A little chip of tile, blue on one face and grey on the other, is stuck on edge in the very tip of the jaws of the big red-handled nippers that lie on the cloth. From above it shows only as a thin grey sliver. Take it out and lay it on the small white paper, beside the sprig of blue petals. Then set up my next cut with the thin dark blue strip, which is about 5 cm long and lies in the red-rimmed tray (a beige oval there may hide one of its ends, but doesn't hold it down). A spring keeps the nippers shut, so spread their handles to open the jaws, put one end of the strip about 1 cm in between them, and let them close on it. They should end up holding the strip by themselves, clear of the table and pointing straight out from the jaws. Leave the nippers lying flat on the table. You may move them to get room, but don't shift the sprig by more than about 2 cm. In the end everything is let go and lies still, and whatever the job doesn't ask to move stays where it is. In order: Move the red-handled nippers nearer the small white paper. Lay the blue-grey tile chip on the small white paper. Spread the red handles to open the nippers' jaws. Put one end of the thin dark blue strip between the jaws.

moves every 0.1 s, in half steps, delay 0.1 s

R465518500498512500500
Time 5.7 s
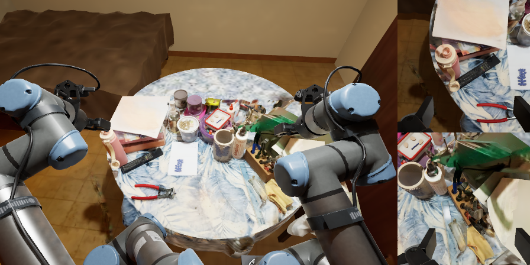C550 R575639362501589546600499499087 L409635366499587548600502499087

R431538501496524501500
R390560501494536501491
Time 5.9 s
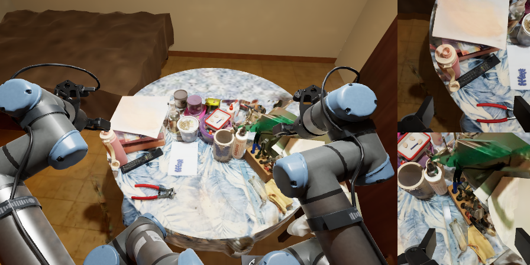C550 R572641362503589545600499495087 L409635366499587548600502499087

R378568501494542501491
R366572501494544501486
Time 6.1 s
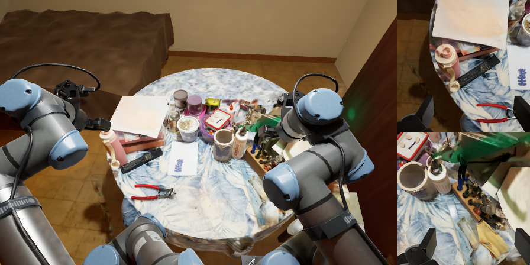C550 R562646362508590543599499483083 L409635366499587548600502499087

R364574502494546501495
R364574502493546503490
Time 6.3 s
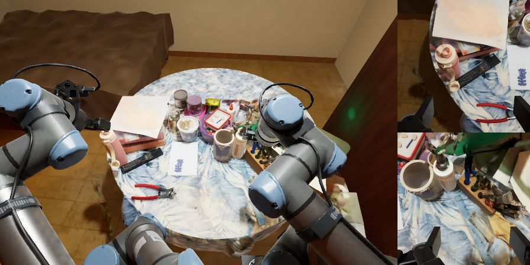C550 R547654362515591539594499466073 L409635366499587548600502499087

R364576502493546503495
R364574502493546503489
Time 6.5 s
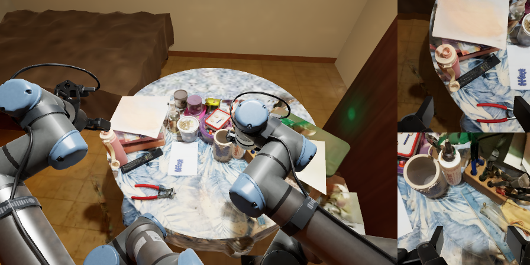C550 R535661363519592534588500453068 L409635366499587548600502499087

R364574500494544503494
R364574500495546505489
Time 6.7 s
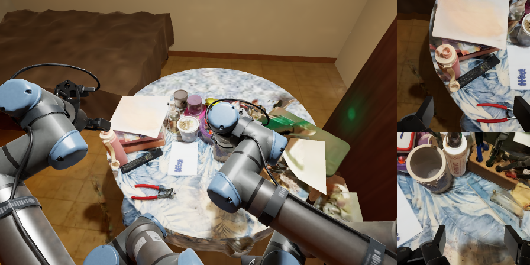C550 R526666363522593531583499444065 L409635366499587548600502499087

R364574502495546505495
R362572502495546507490
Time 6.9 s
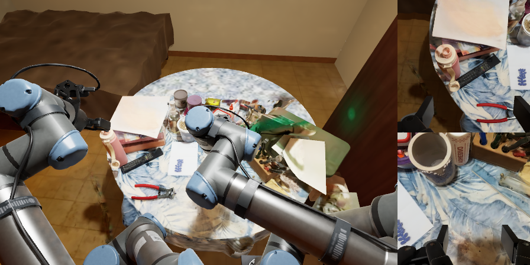C550 R514673363525593526574499432059 L409635366499587548600502499087

R360572502495546507495
R362574500497544507489
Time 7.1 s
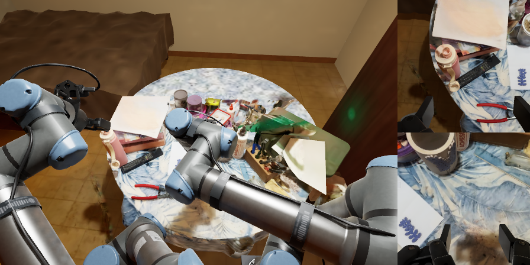C550 R501680363526594521563499422054 L409635366499587548600502499087

R362574500497546505494
R365576499497544507490
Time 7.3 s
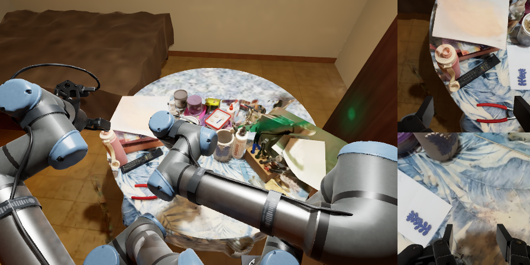C550 R489686363527595516551500414049 L409635366499587548600502499087

R366576501497544507495
R372580500497542507492
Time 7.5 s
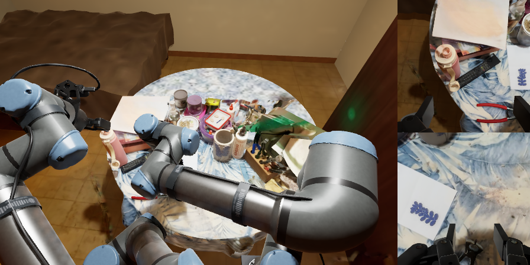C550 R477693363527596511539500408044 L409635366499587548600502499087

R374580502497542507500
R380582501499540506493
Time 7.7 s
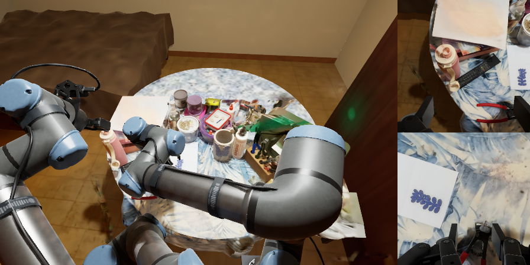C550 R466700363526596507526500403040 L409635366499587548600502499087

R423552501499524504500
R465522499500510502500
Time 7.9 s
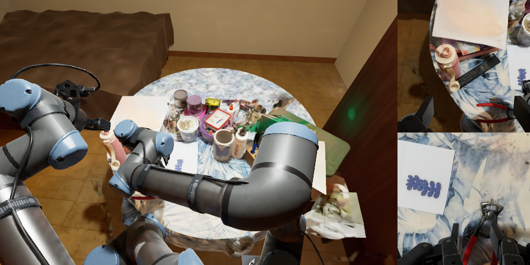C550 R455707363525597503515500401036 L409635366499587548600502499087

hold
hold
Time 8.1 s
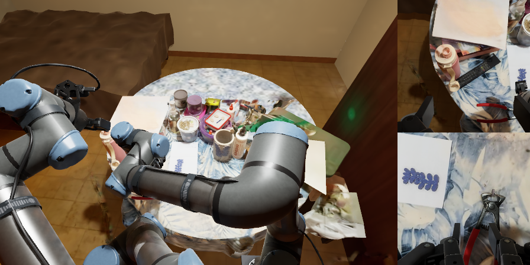C550 R453709363525597503512500401034 L409635366499587548600502499087

hold
hold
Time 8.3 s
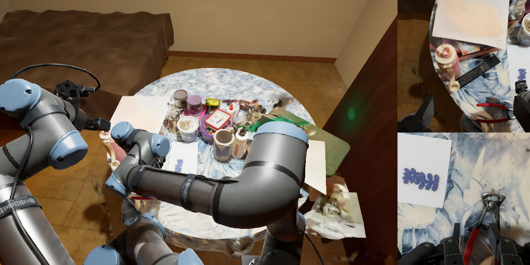C550 R453708363525597503512500401034 L409635366499587548600502499087

L502482520496516499493
L501464538492532500493
R473516499500508502500 L503444560488548500485
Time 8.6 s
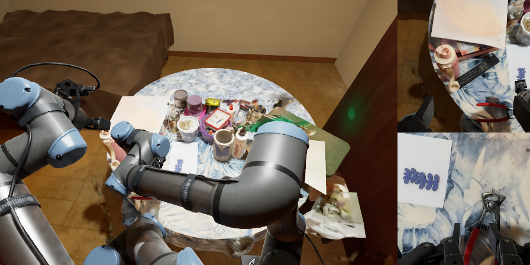C550 R453708363525597503512500401034 L409634368501588547600502494084

R447532498500516502500 L504440564486552501491
R418552495499526504500 L504440564486550501485
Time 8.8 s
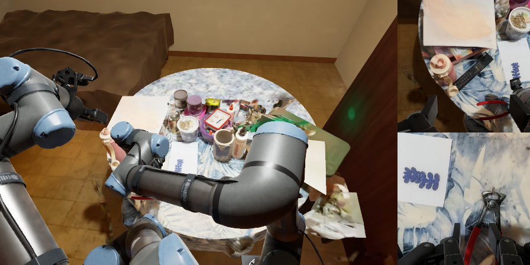C550 R451709363524597503510500400034 L410629373508590543598501479076

R409558495499528504500 L503446560486546503492
R411558495499528504500 L501468536492528502493
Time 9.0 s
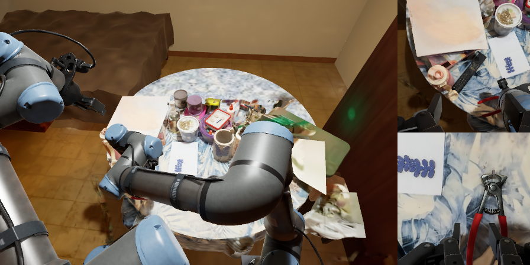C550 R441715363522597500499500400034 L410622380515592536592500461065

R420554495501524504500 L501488516496512501500
R453534497500514502500
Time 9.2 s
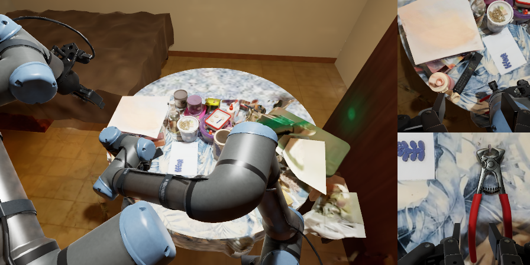C550 R436719362522598499493500400034 L410620382517593533590500456065

R479516498
hold
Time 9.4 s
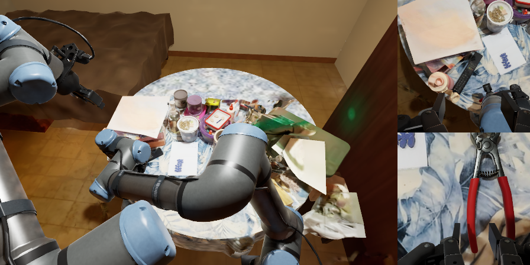C550 R431722362521598498489501401034 L410621382517593533590500456065

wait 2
R506532499
R512560500500504500500
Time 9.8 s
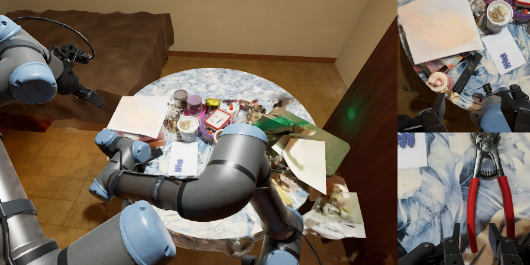C550 R431722362521598498489500401034 L410621382517593533590500456065

R518578499
R516570499
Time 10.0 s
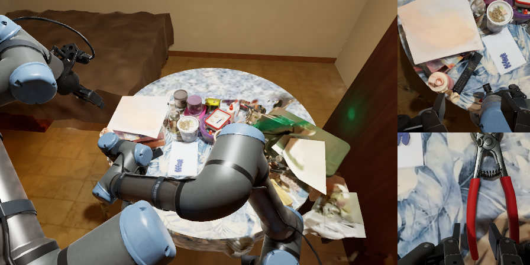C550 R432728362521598498488500401034 L410621382517593533590500456065

R514552497
R510538500
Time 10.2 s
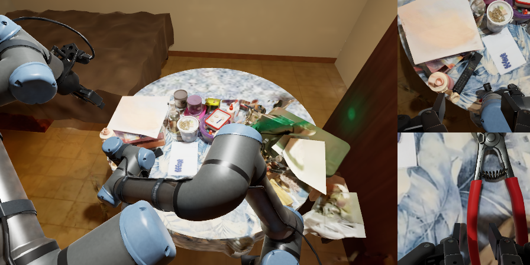C550 R434734362520598498487501401034 L410621382517593533590500456065

R506518501500500498488
R502510502500500498488
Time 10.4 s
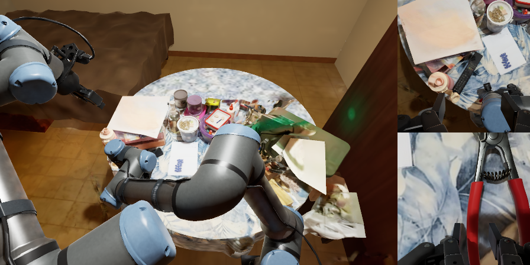C550 R434736362521598498487500401034 L410621382517593533590500456065

R502502500500500500483
R500500500500500500494
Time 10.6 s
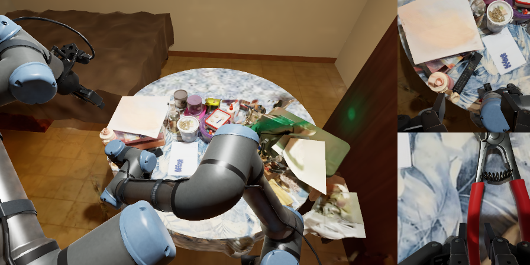C550 R435737362521598498487500401023 L410621382517593533590500456065

R500500500500500500490
R500498500500500500495
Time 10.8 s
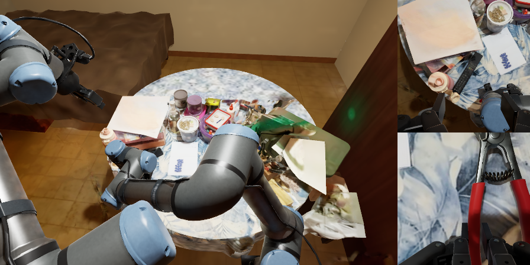C550 R434737362521598498487500401017 L410621382517593533590500456065

R500502500500500500483
R502500500500500500485
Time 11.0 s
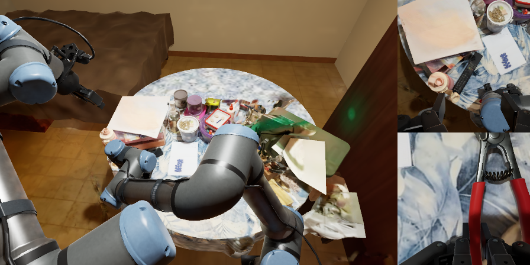C550 R434737362521598498487500401015 L410621382517593533590500456065

R502500500500500500485
R502500500500500500485
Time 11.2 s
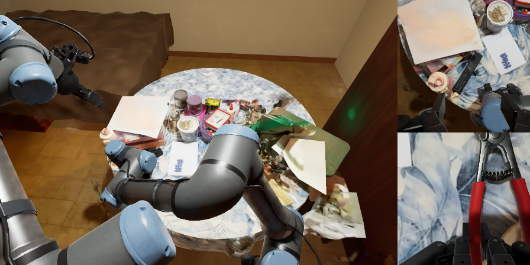C550 R434737362521598498487500401015 L410621382517593533590500456065

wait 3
R524490499
R549478499500496500490
R580472501500486500490
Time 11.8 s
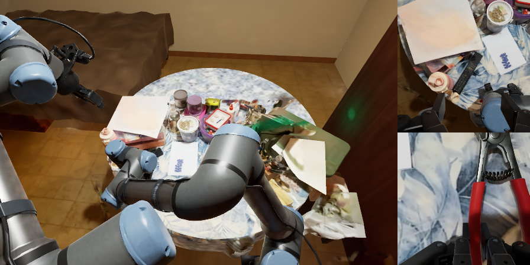C550 R437736361521598498488500401015 L410621382517593533590500456065

R593474505500474500490
R611486505500460500490
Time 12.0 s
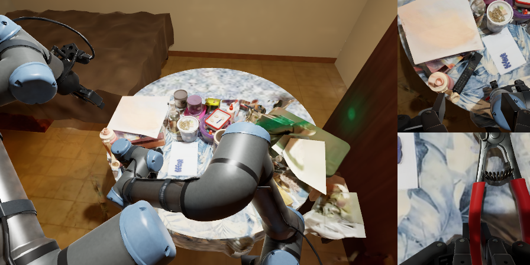C550 R444734361521598498492500400015 L410621382517593533590500456065

R620492508500450502490
R621498503500438502490
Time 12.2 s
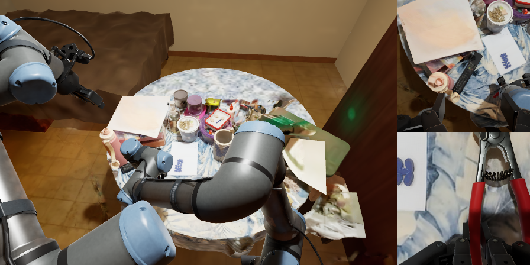C550 R457733362521598502510500400015 L410621382517593533590500456065

R616498498500430500490
R604498490500426500490
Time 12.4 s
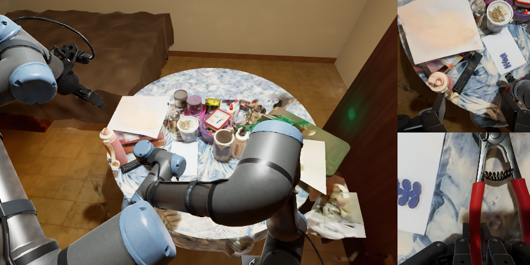C550 R465733362520598505525500403015 L410621382517593533590500456065

R595498488500426500490
R583498484500428502490
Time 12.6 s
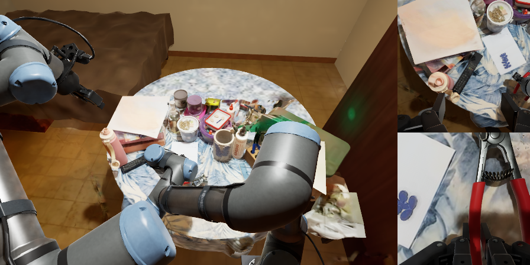C550 R474733361519598509547499412015 L410621382517593533590500456065

R578498481500426500490
R572498480500426500490 L525526501498520502500
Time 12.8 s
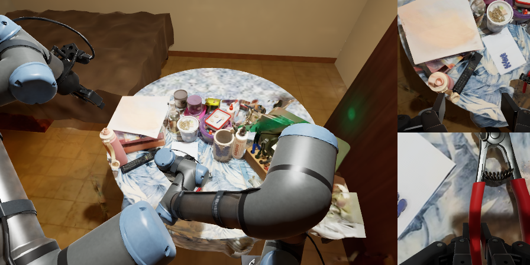C550 R482733359516598513566499425015 L410621382517593533590500456065

R570498481502426500490 L551554500494538503500
R567498479502428502490 L586588500491560506493
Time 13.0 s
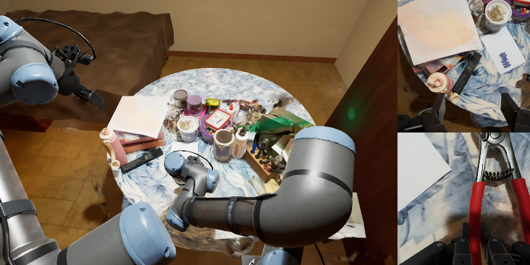C550 R488733357513598516581499442015 L412623382518593532587500451065

R567498477500426502490 L598602500491568508493
R565498477500426500490 L608612500492576510490
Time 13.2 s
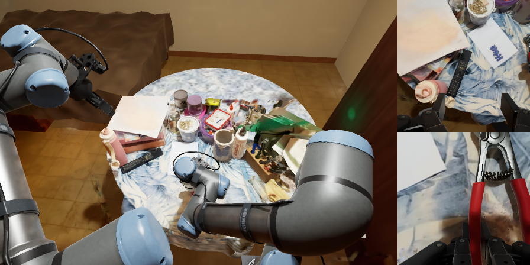C550 R496733355507598520595500467015 L423633382523595523572500431058

R563500476500426500490 L606612500492576510500
R565500475500428500490 L606612500492576512492
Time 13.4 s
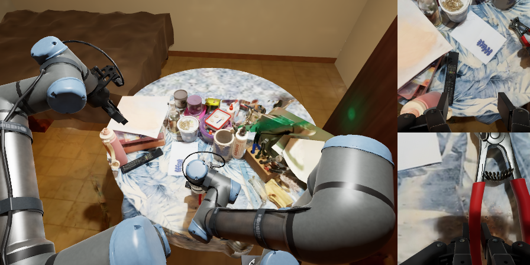C550 R500733353504598520599500485015 L430641382524595518559500419056

R565500475500426502490 L606612500494576511495
R565500477500426500490 L606612500496576513492
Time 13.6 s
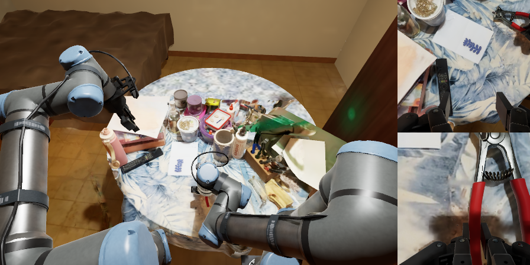C550 R506734351499598521600500508015 L440651382524597510538500407052

R565500475500426502490 L606612500498576513500
R546508485500448500490 L606614500500576512492
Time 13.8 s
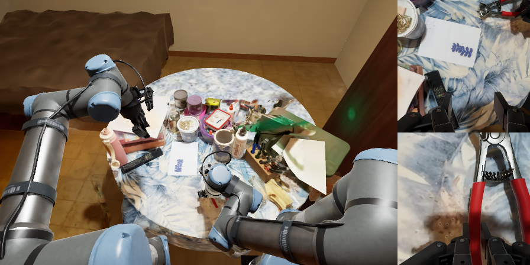C550 R513734348493598519593500536015 L451663382521598502509500400046

R527516493500468502490 L606614500500576512495
R506514501500490500514 L604614502500576512492
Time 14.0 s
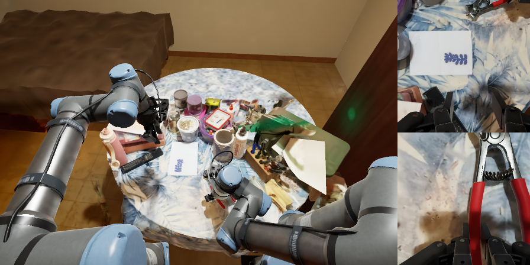C550 R516734347490598518589500546015 L459671382518598499491501400044

R504508499500496500506 L604612502502574512500
R500500500500500500512 L600614501504570511493
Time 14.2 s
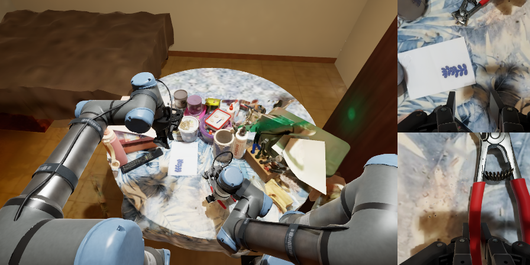C550 R517736347490598518587500549023 L470683382512599495462500407038

L598614500506564511500
R504482497500500500505 L592616501506554509493
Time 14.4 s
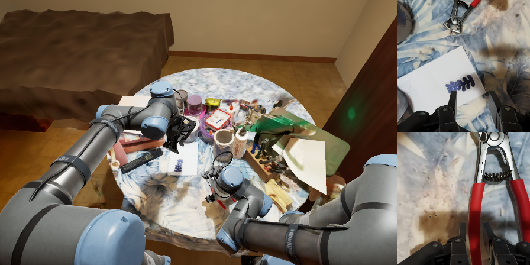C550 R517736347490598518587500549024 L477691382509599495448500414036

R505466493 L588614502506548509500
R525460491500494500490 L582616503505540507494
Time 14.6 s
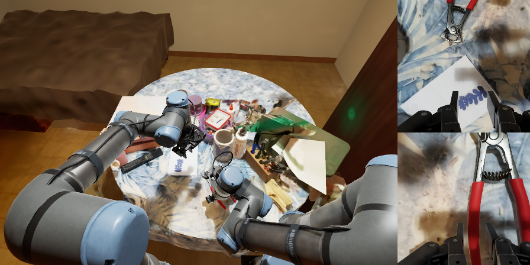C550 R517734347490598518587500549027 L486701382505600496435500424033

R543472490500490500490 L580614501507538507500
R557486491500486500481 L567600499505530505495
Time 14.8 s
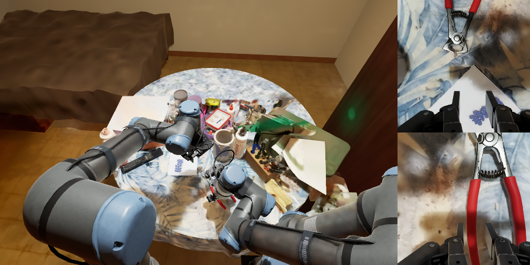C550 R519731346490598518586500550022 L493711383502600498425500433030

R555492489500488500491 L555584500505526505500
R536498495500492500491 L531548500503514504500
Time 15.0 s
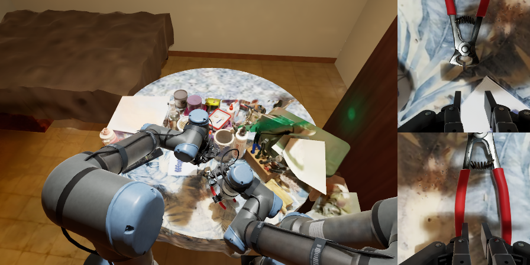C550 R524730345489598517584500554013 L499720383501600499420500441027

R516498497 L512522500500506502500
hold
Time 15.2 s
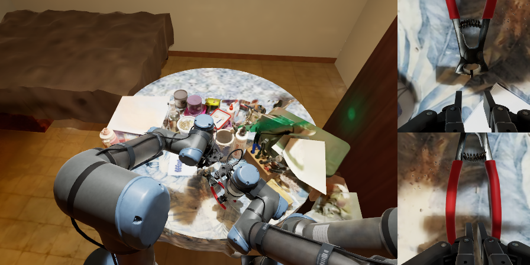C550 R527729345489598517583500556008 L502724383500600500417500444026

hold
hold
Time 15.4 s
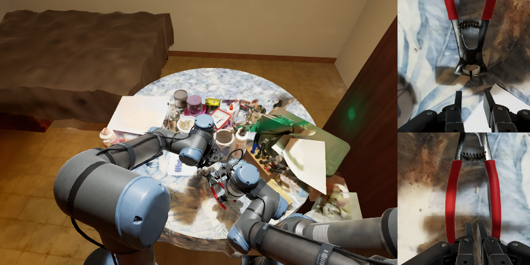C550 R528729345489598517583500556008 L502724383499600500417499444026

hold
R500514500 L500526500500498500490
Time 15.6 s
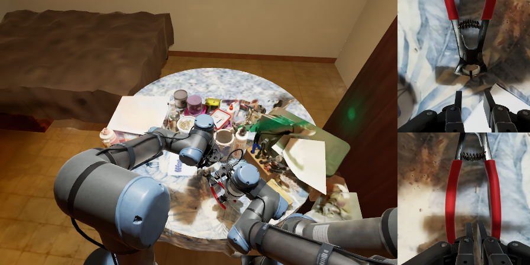C550 R528729345489598517583500556008 L502724383499600500417499444026

R498528502 L499552496500496500490
R500532502 L499562494500498500490
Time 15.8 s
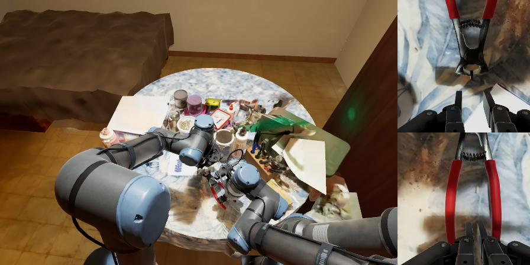C550 R527731345489598517583500556008 L502726383499600500417500444021

R500526502 L499552494
R502520500 L503538493
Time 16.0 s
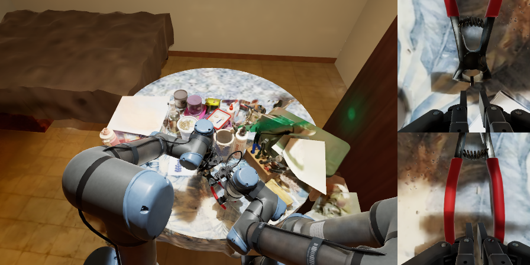C550 R527733345489598517583500556008 L502732382500600500418500443016

R500520500 L504532491
R500512500 L503518493500500500492
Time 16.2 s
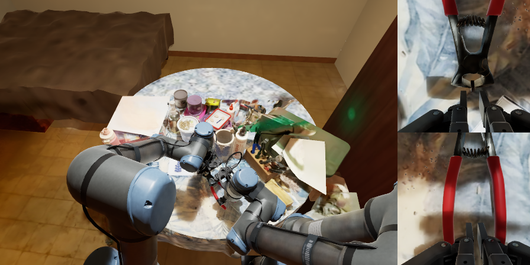C550 R527735345489598517583500556008 L502735382500600500418500443016

R500506500 L501508496500500500492
L500502498500500500484
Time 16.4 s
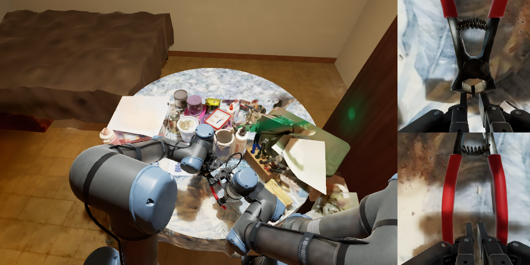C550 R527736345489598517583500556008 L502736382500600500418500443012

L500500498500500500492
L500500498500500500492
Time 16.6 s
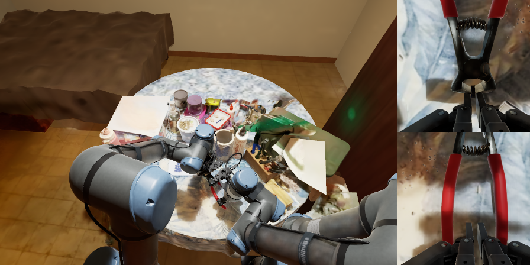C550 R528736345489598517583500556008 L502737382500600500418500443002

hold
hold
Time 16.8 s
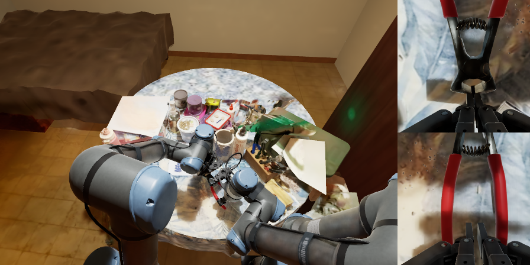C550 R527736345489598517583500556008 L502737381500600500418500443002

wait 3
R500500500500500500540
R500500500500500500540
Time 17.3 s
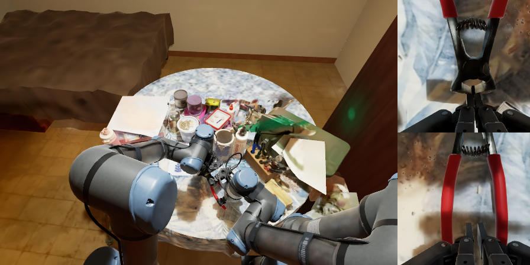C550 R527736345489598517583500556009 L502737381500600500418500443002

R500502500500500500540
R500502500500500500536
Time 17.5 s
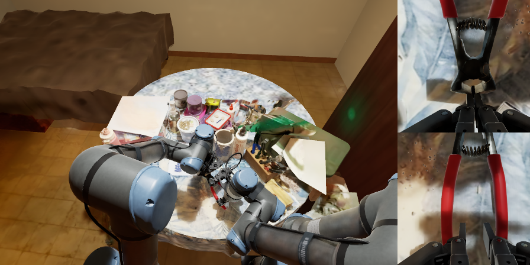C550 R527736345489598517583500556028 L502737381500600500418500443002

R500504500500500500523
R500504500500500500511
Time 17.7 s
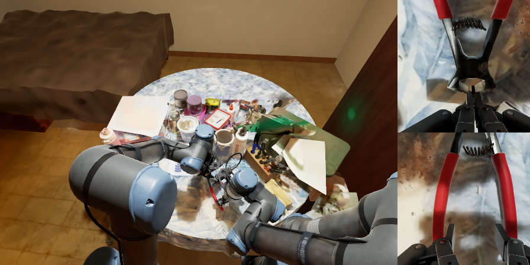C550 R527737345489598517583500556058 L502737381500600500418500443002

L490476510500504500497
L479452520500510500497
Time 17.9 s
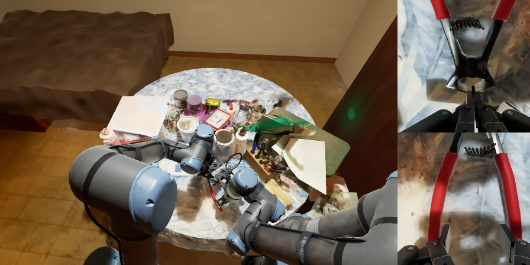C550 R527737345488598517583500556058 L502736381500600500418500443002

L454452535500536500497
L436472539500560500497
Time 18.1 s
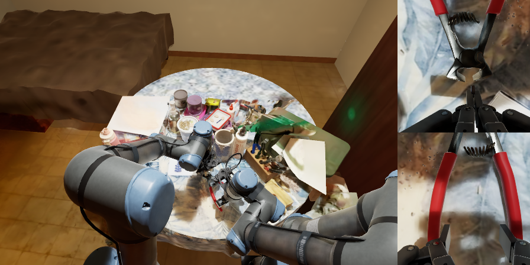C550 R527737345489598517583500556058 L500732383499600500415500447002

L424492539500578500497
L425496535500578500497
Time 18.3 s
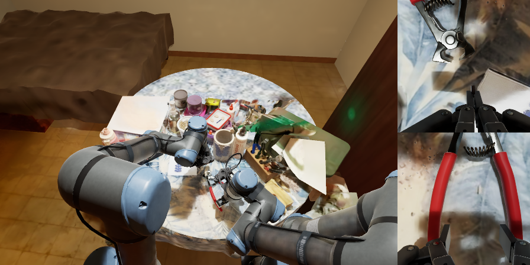C550 R527737345489598517583500556058 L494730387500600500406500466002

L438514528500564500497
L452526524500552500497
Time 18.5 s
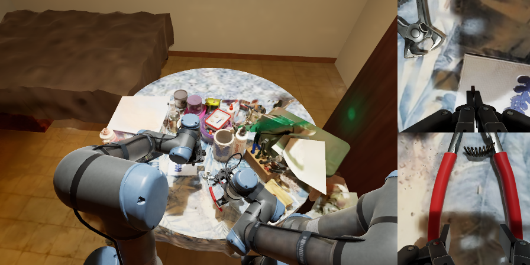C550 R527737345489598517583500556058 L487730390500600500401500489002

L476536511498528500497
L489536504498512500497
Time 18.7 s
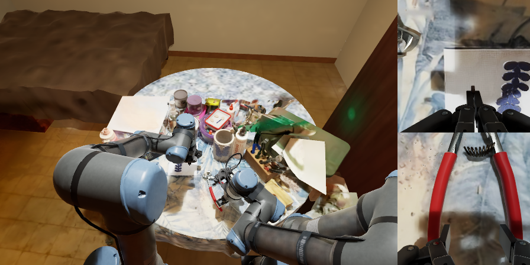C550 R527737345489598517583500556058 L483732392500600501400500503002

L498522500
L500512500
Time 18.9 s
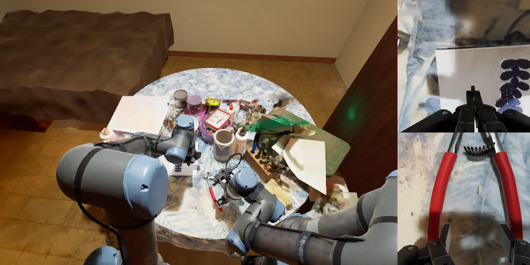C550 R527737345489598517583500556058 L483735392500600500400499506002

L500502500500500500514
L500502500500500500513
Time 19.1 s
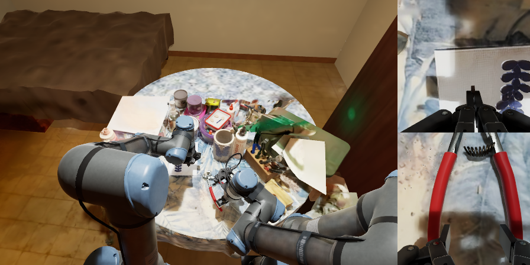C550 R527737345489598517583500556058 L482735392499600500400499506002

L500502500500500500513
hold
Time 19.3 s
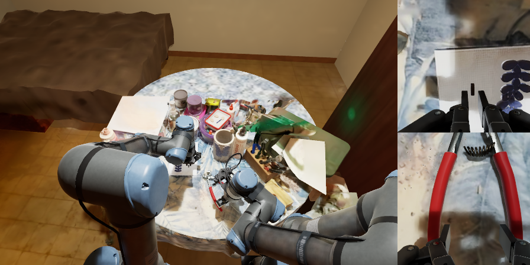C550 R527737345489598517583500556058 L483735392500600500400500506014

L491500496
L482496491
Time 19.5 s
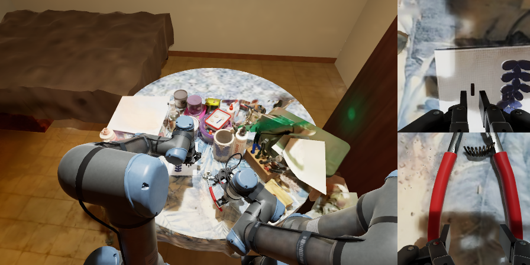C550 R527737345489598517583500556058 L482735392499600500400499506016

L470496493
L465496500
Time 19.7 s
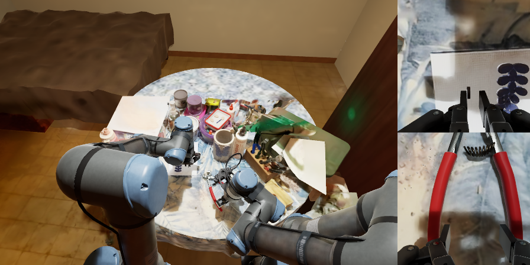C550 R527737345489598517583500556058 L481735391499600500400499506016

L466488502
L470476502
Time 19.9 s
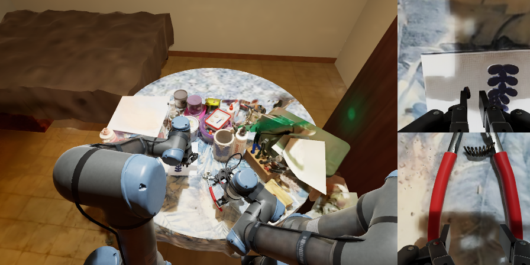C550 R527737345489598517583500556058 L477735391499600500400499506016

L480448502
L486430501
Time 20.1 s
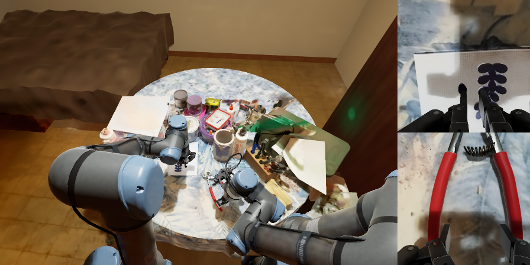C550 R527737345489598517583500556058 L475733391499600500400499506016

L494442503
L496472503
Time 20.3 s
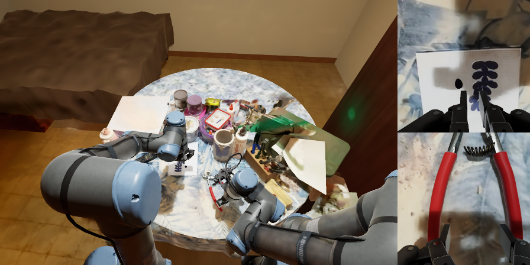C550 R527737345489598517583500556058 L474725391499600500400500506016

hold
hold
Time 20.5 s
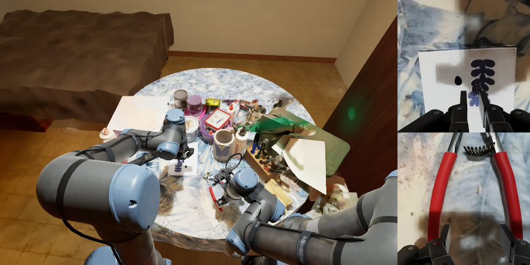C550 R527737345489598517583500556058 L474725391500600500400500506016

hold
L512472520500510500500
L524446538500520500500
L543408565500534500500
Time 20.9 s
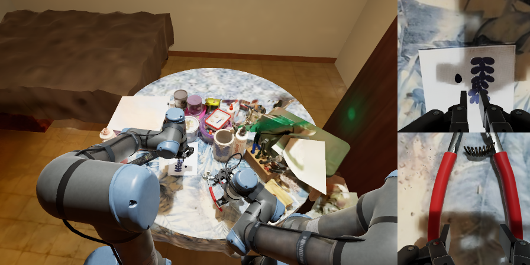C550 R527737345489598517583500556058 L475722393500600500400500509016

L551394576500540500500
L569392593500546500500
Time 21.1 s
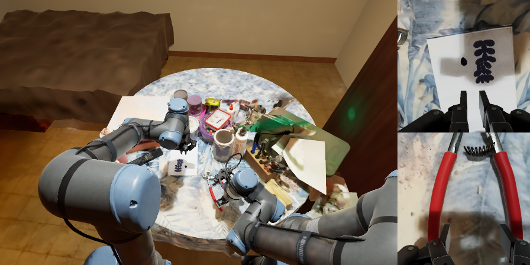C550 R527737345489598517583500556058 L479714399500600500402500520016

L578404599500546500500
L594432608500546500500
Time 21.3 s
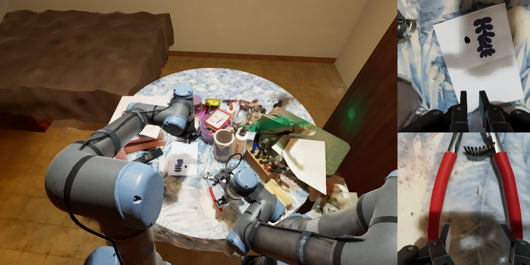C550 R527737345489598517583500556058 L485704407500600500406500533016

L603454613500544500500
L613482613498542500500
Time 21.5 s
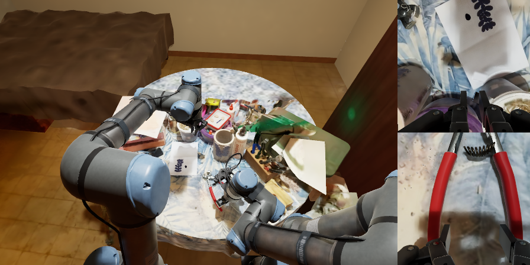C550 R527737345489598517583500556058 L493697417500600501411500546016

L617496614498540500500
L616508608498536500500
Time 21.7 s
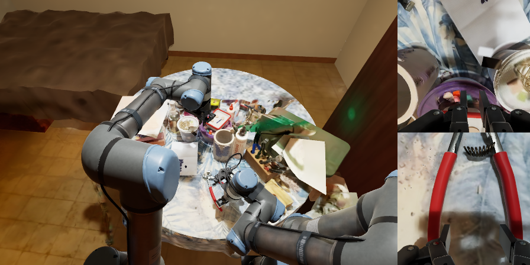C550 R527737345489598517583500556058 L503695428500600500418500558016

L614514606500532500500
L591528584500520500500
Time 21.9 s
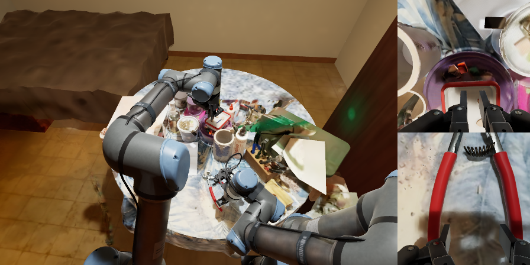C550 R527737345489598517583500556058 L514696438500600500425500566016

L572540566500510500500
L535534532
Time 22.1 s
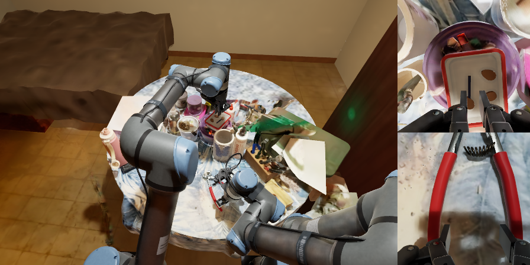C550 R527737345489598517583500556058 L522698446500600500429500571016

L517516513
L500504498
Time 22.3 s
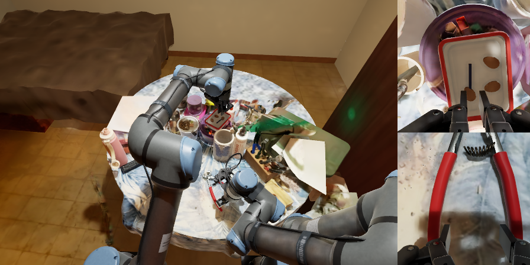C550 R527737345489598517583500556058 L525701449500600500430500571016

hold
hold
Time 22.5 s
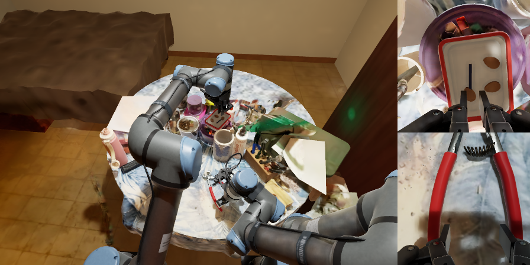C550 R527737345489598517583500556058 L525701449500600500430500571016

hold
hold
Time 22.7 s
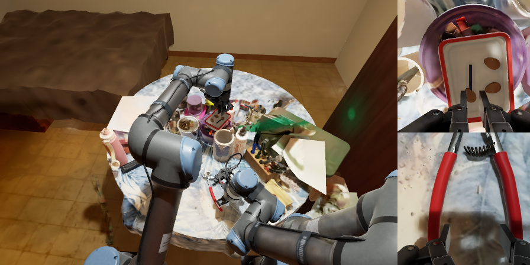C550 R527737345489598517583500556058 L525701448500600500430500571016

L498526498
L495554495
L495566495
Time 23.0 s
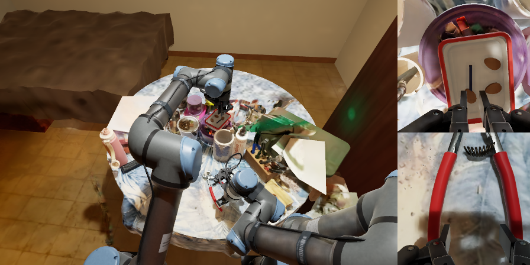C550 R527737345489598517583500556058 L525704448500600500430500571016

L495554497
L498534500
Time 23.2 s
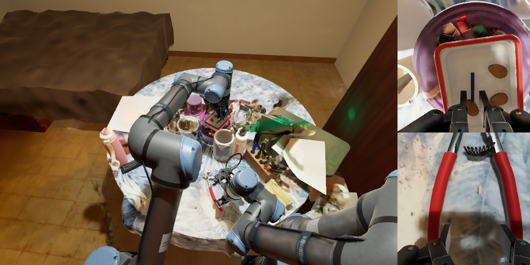C550 R527737345489598517583500556058 L524709448500600500430500571016

L498530500
L500516500498498500492
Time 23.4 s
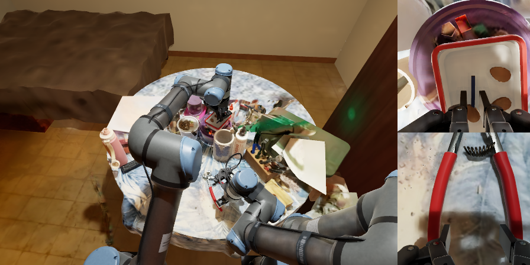C550 R527737345489598517583500556058 L524712448500600500430500571016

L500512500498498500492
L500504500500498500485
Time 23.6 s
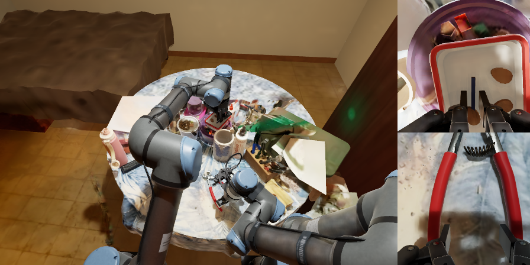C550 R527737345489598517583500556058 L524713448500600500429500571012

L498504500500500500492
L498504500500500500493
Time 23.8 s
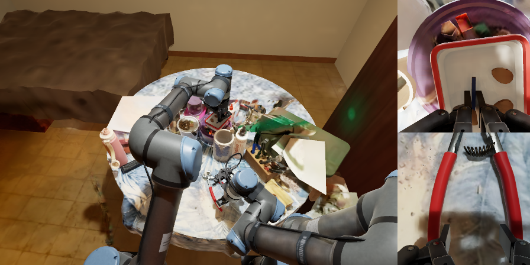C550 R527737345489598517583500556058 L525713448500600501429500571003

L498504498
L498504498
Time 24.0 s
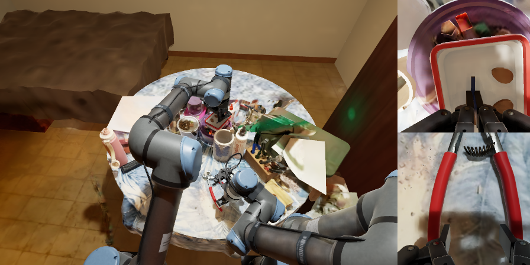C550 R527737345489598517583500556058 L524713448500600500429500571003

L498504498
L498504500
L498504500
L498504498
L498504500
L498504500
hold
L499472496
L499442494
L490412478500486500497
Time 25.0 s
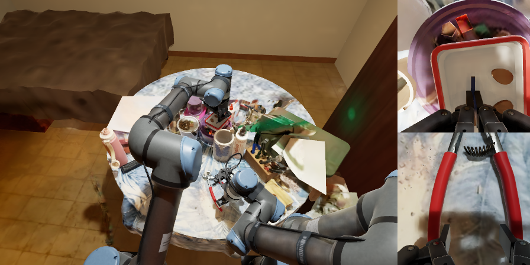C550 R527737345489598517583500556058 L524712447500600500429500571003

L481406463502470500497
L467432443500450500497
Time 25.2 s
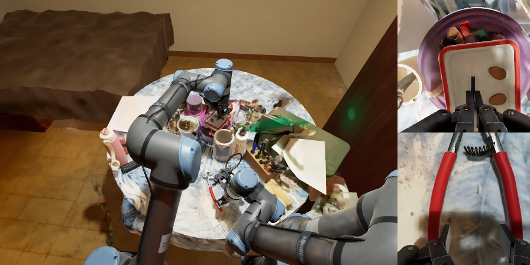C550 R527737345489598517583500556058 L523704445500600500426500567003

L459462437500440500497
L457486433500434500497
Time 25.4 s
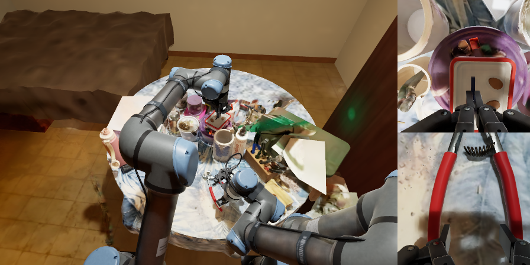C550 R527737345489598517583500556058 L519698438500600499414500550003

L459488433502434500497
L459490433502434500497
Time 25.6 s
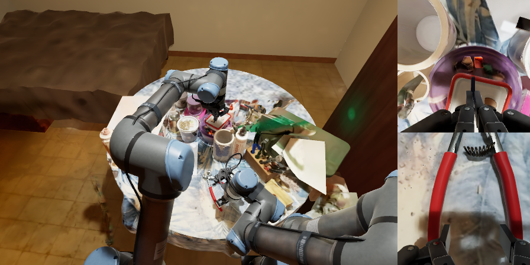C550 R527737345489598517583500556058 L516697434500600500407500536003

L457490433500436500497
L456492431500436500497
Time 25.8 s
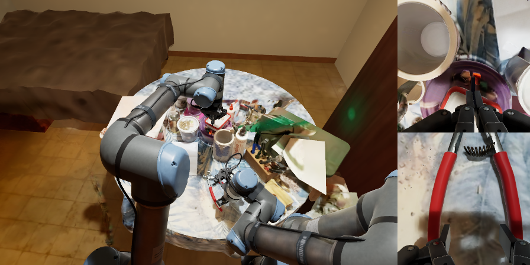C550 R527737345489598517583500556058 L513697428500600500401500516003

L456494431500436500497
L459504424502434500497
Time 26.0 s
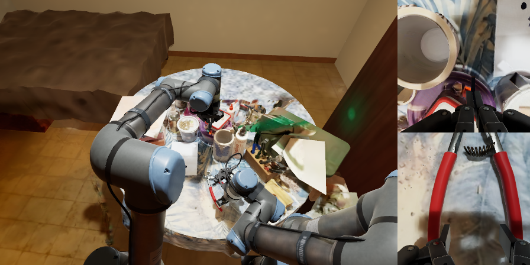C550 R527737345489598517583500556058 L509696421500600499400500497003

L459510424502434500497
L459534412500436500497
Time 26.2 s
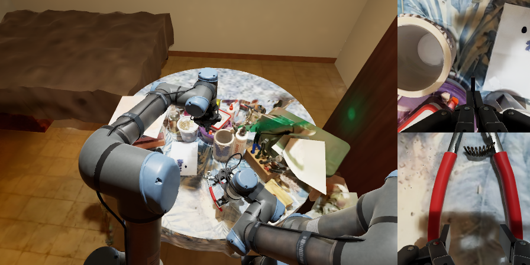C550 R527737345489598517583500556058 L505697415500600500403500476003

L460550406500438500497
L470582408500456500497
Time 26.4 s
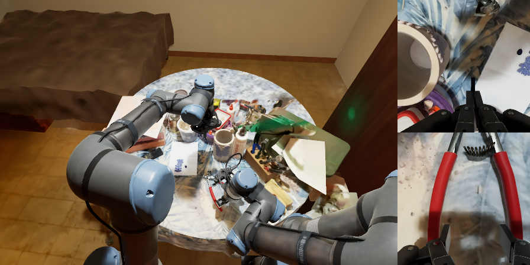C550 R527737345489598517583500556058 L501700407500600500410499457003

L484598417502474500497
L495612430500492500497
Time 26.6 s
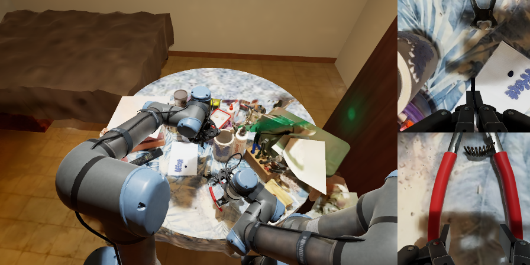C550 R527737345489598517583500556058 L499708398500600500416500445003

L499614433
L503598453
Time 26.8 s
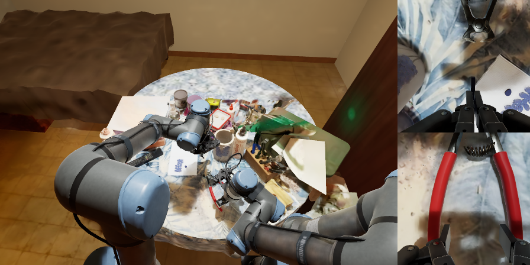C550 R527737345489598517583500556058 L498720391500600500418500443003

L503586465
L505560485
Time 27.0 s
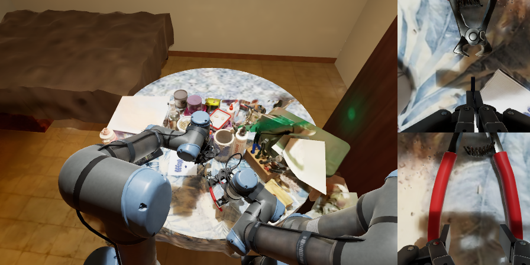C550 R527737345489598517583500556058 L498727388500600500418500443003

L504552489
L504528497
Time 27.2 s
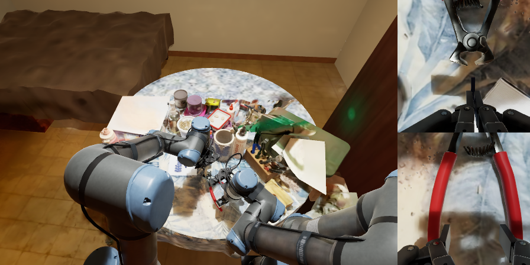C550 R527737345489598517583500556058 L499733386500600500418500443003

L502514498
hold
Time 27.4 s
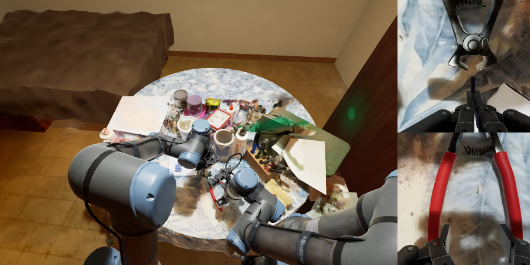C550 R527737345489598517583500556058 L499735386500600500418500443003

hold
L505500495
L510500488
L511500486
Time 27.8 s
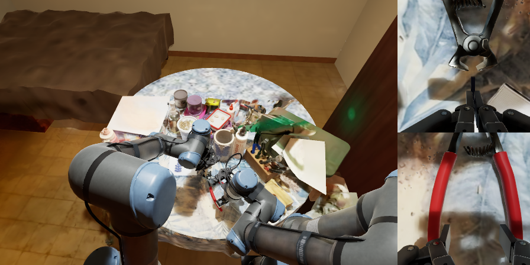C550 R527737345489598517583500556058 L500735385500600500418499443003

L510500486
L510498488
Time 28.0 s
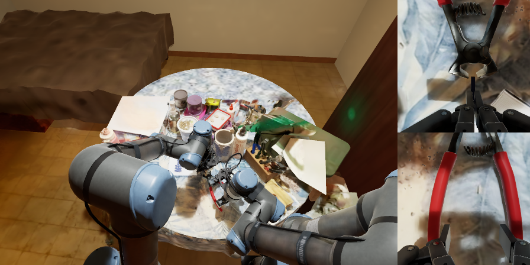C550 R527737345489598517583500556058 L500735384500600499418499443003

L510498486
R500496500500500500484 L506498491
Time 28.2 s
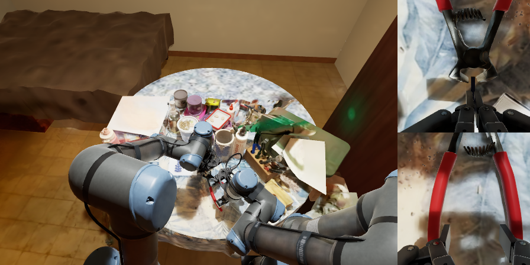C550 R527737345489598517583500556058 L501735383500600499418499443003

R500494500500500500484 L504498497
R500494500500500500471
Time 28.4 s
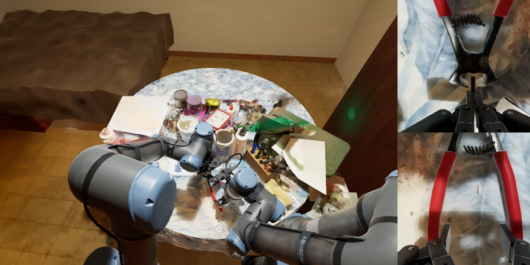C550 R528737345489598517583500556050 L502735382500600499418499443003

R498494502502500502486
R498496502502500502469
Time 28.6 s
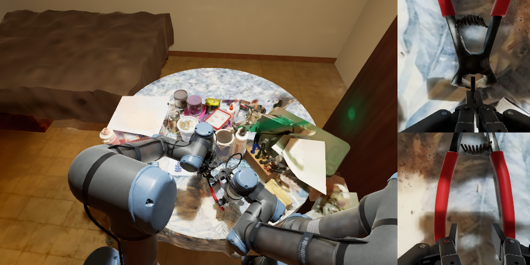C550 R528737345489598517583500556035 L502735382500600499418499443003

R498498502502500502481
R498500502500500500482
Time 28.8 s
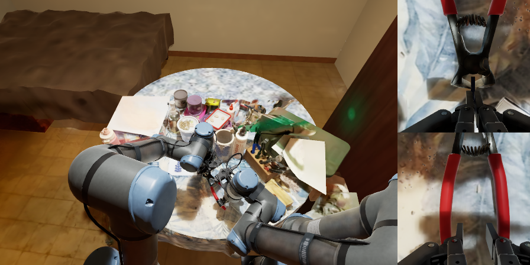C550 R528736345489598517583500556020 L502735382500600499418499443003

hold
hold
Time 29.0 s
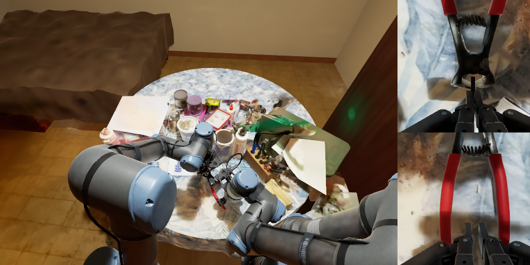C550 R528736345489598517583500556010 L502735382500600499418499443003

hold
hold
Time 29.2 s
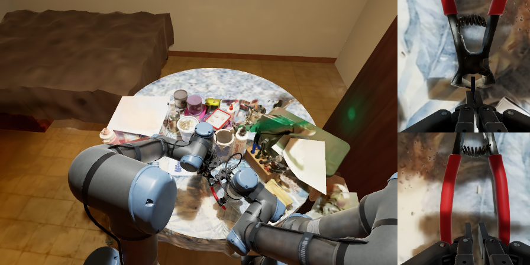C550 R528736345489598517583500556010 L502735382500600500418499443003

L500498500500500500517
L500498500500500500517
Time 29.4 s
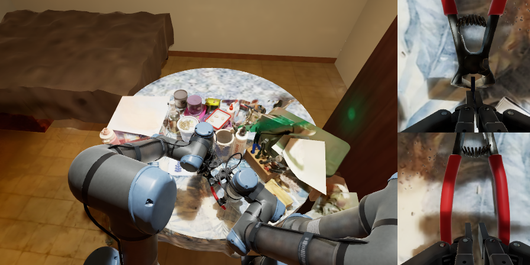C550 R528736345489598517583500556010 L502735382500600500418499443003

R500478500 L500500500500500500517
R500456500 L500502500500500500506
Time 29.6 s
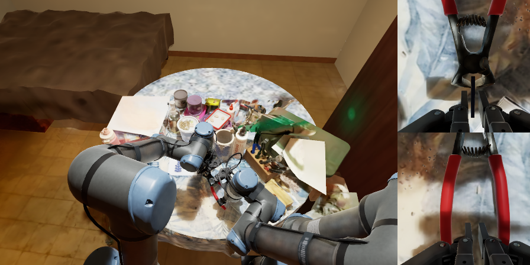C550 R528736345489598517583500556010 L502735382500600500418500443020

R503428493500500500509 L498472500
R508418488500500500509 L498444498
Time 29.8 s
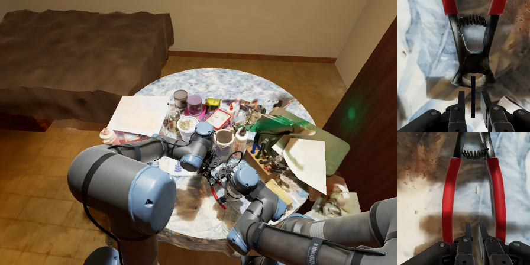C550 R528732345489598517583500556010 L502735382500600500418500443020

R512408477500500502524 L494400509500500500514
R517406474500500502516 L487380519502500500514
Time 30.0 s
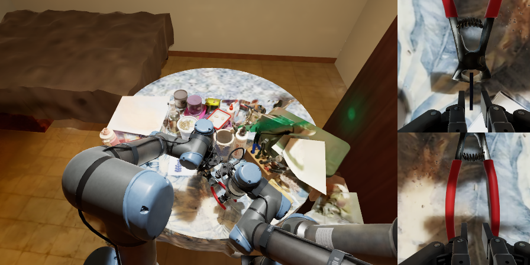C550 R529724344489598517583500556019 L502729382500600499418499443020

R517416472500500500525 L484380525502500500524
R516428477500500500513 L484396521500500500513
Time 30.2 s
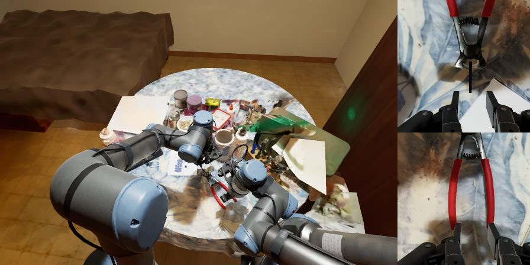C550 R530716341488598517583500556034 L501718384500600500418500443033

R508460486500500500510 L490442514500500500511
R503482495 L493472507
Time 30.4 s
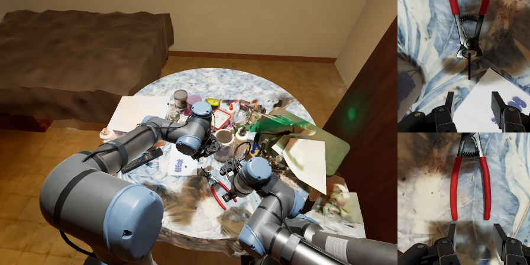C550 R532710339489598517583500556045 L499709386500600500418500443044

hold
hold
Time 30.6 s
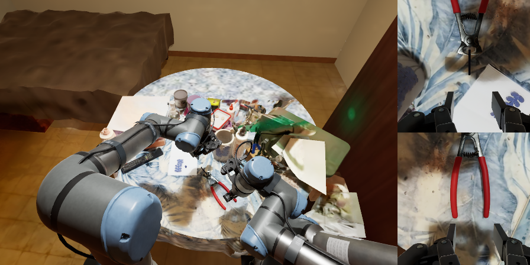C550 R532709339488598517583500556045 L499707387500600500418500443045

hold
hold
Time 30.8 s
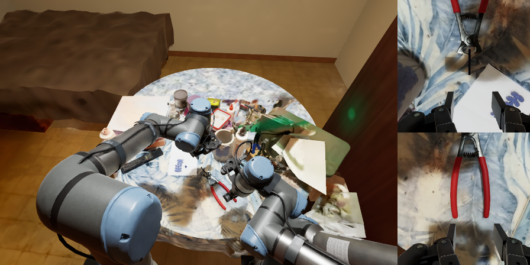C550 R532709339488598517583500556045 L499707387500600500418500443045

hold
hold
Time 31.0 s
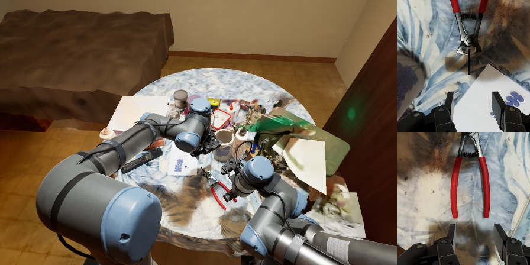C550 R532709339488598517583500556045 L499707386500600500418500443045

hold
hold
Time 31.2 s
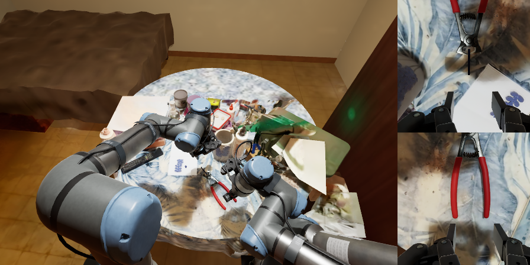C550 R532709339488598517583500556045 L499707386500600500418500443045

hold
hold
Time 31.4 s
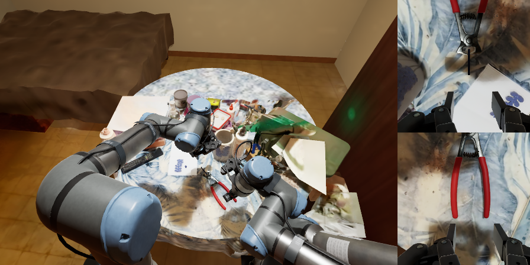C550 R532709339488598517583500556045 L499707386500600500418500443045

hold
hold
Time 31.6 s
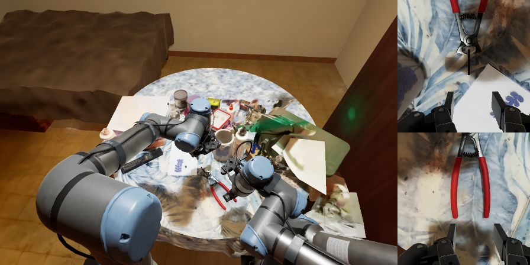C550 R532709339488598517583500556045 L499707386500600500418500443045

hold
hold
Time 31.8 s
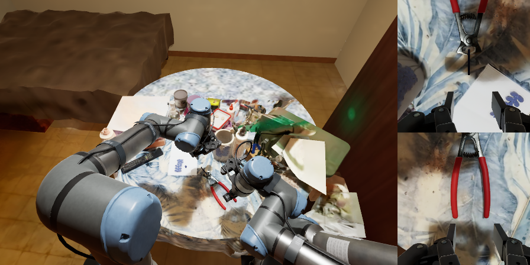C550 R532709339488598517583500556045 L499707386500600500418500443045

done
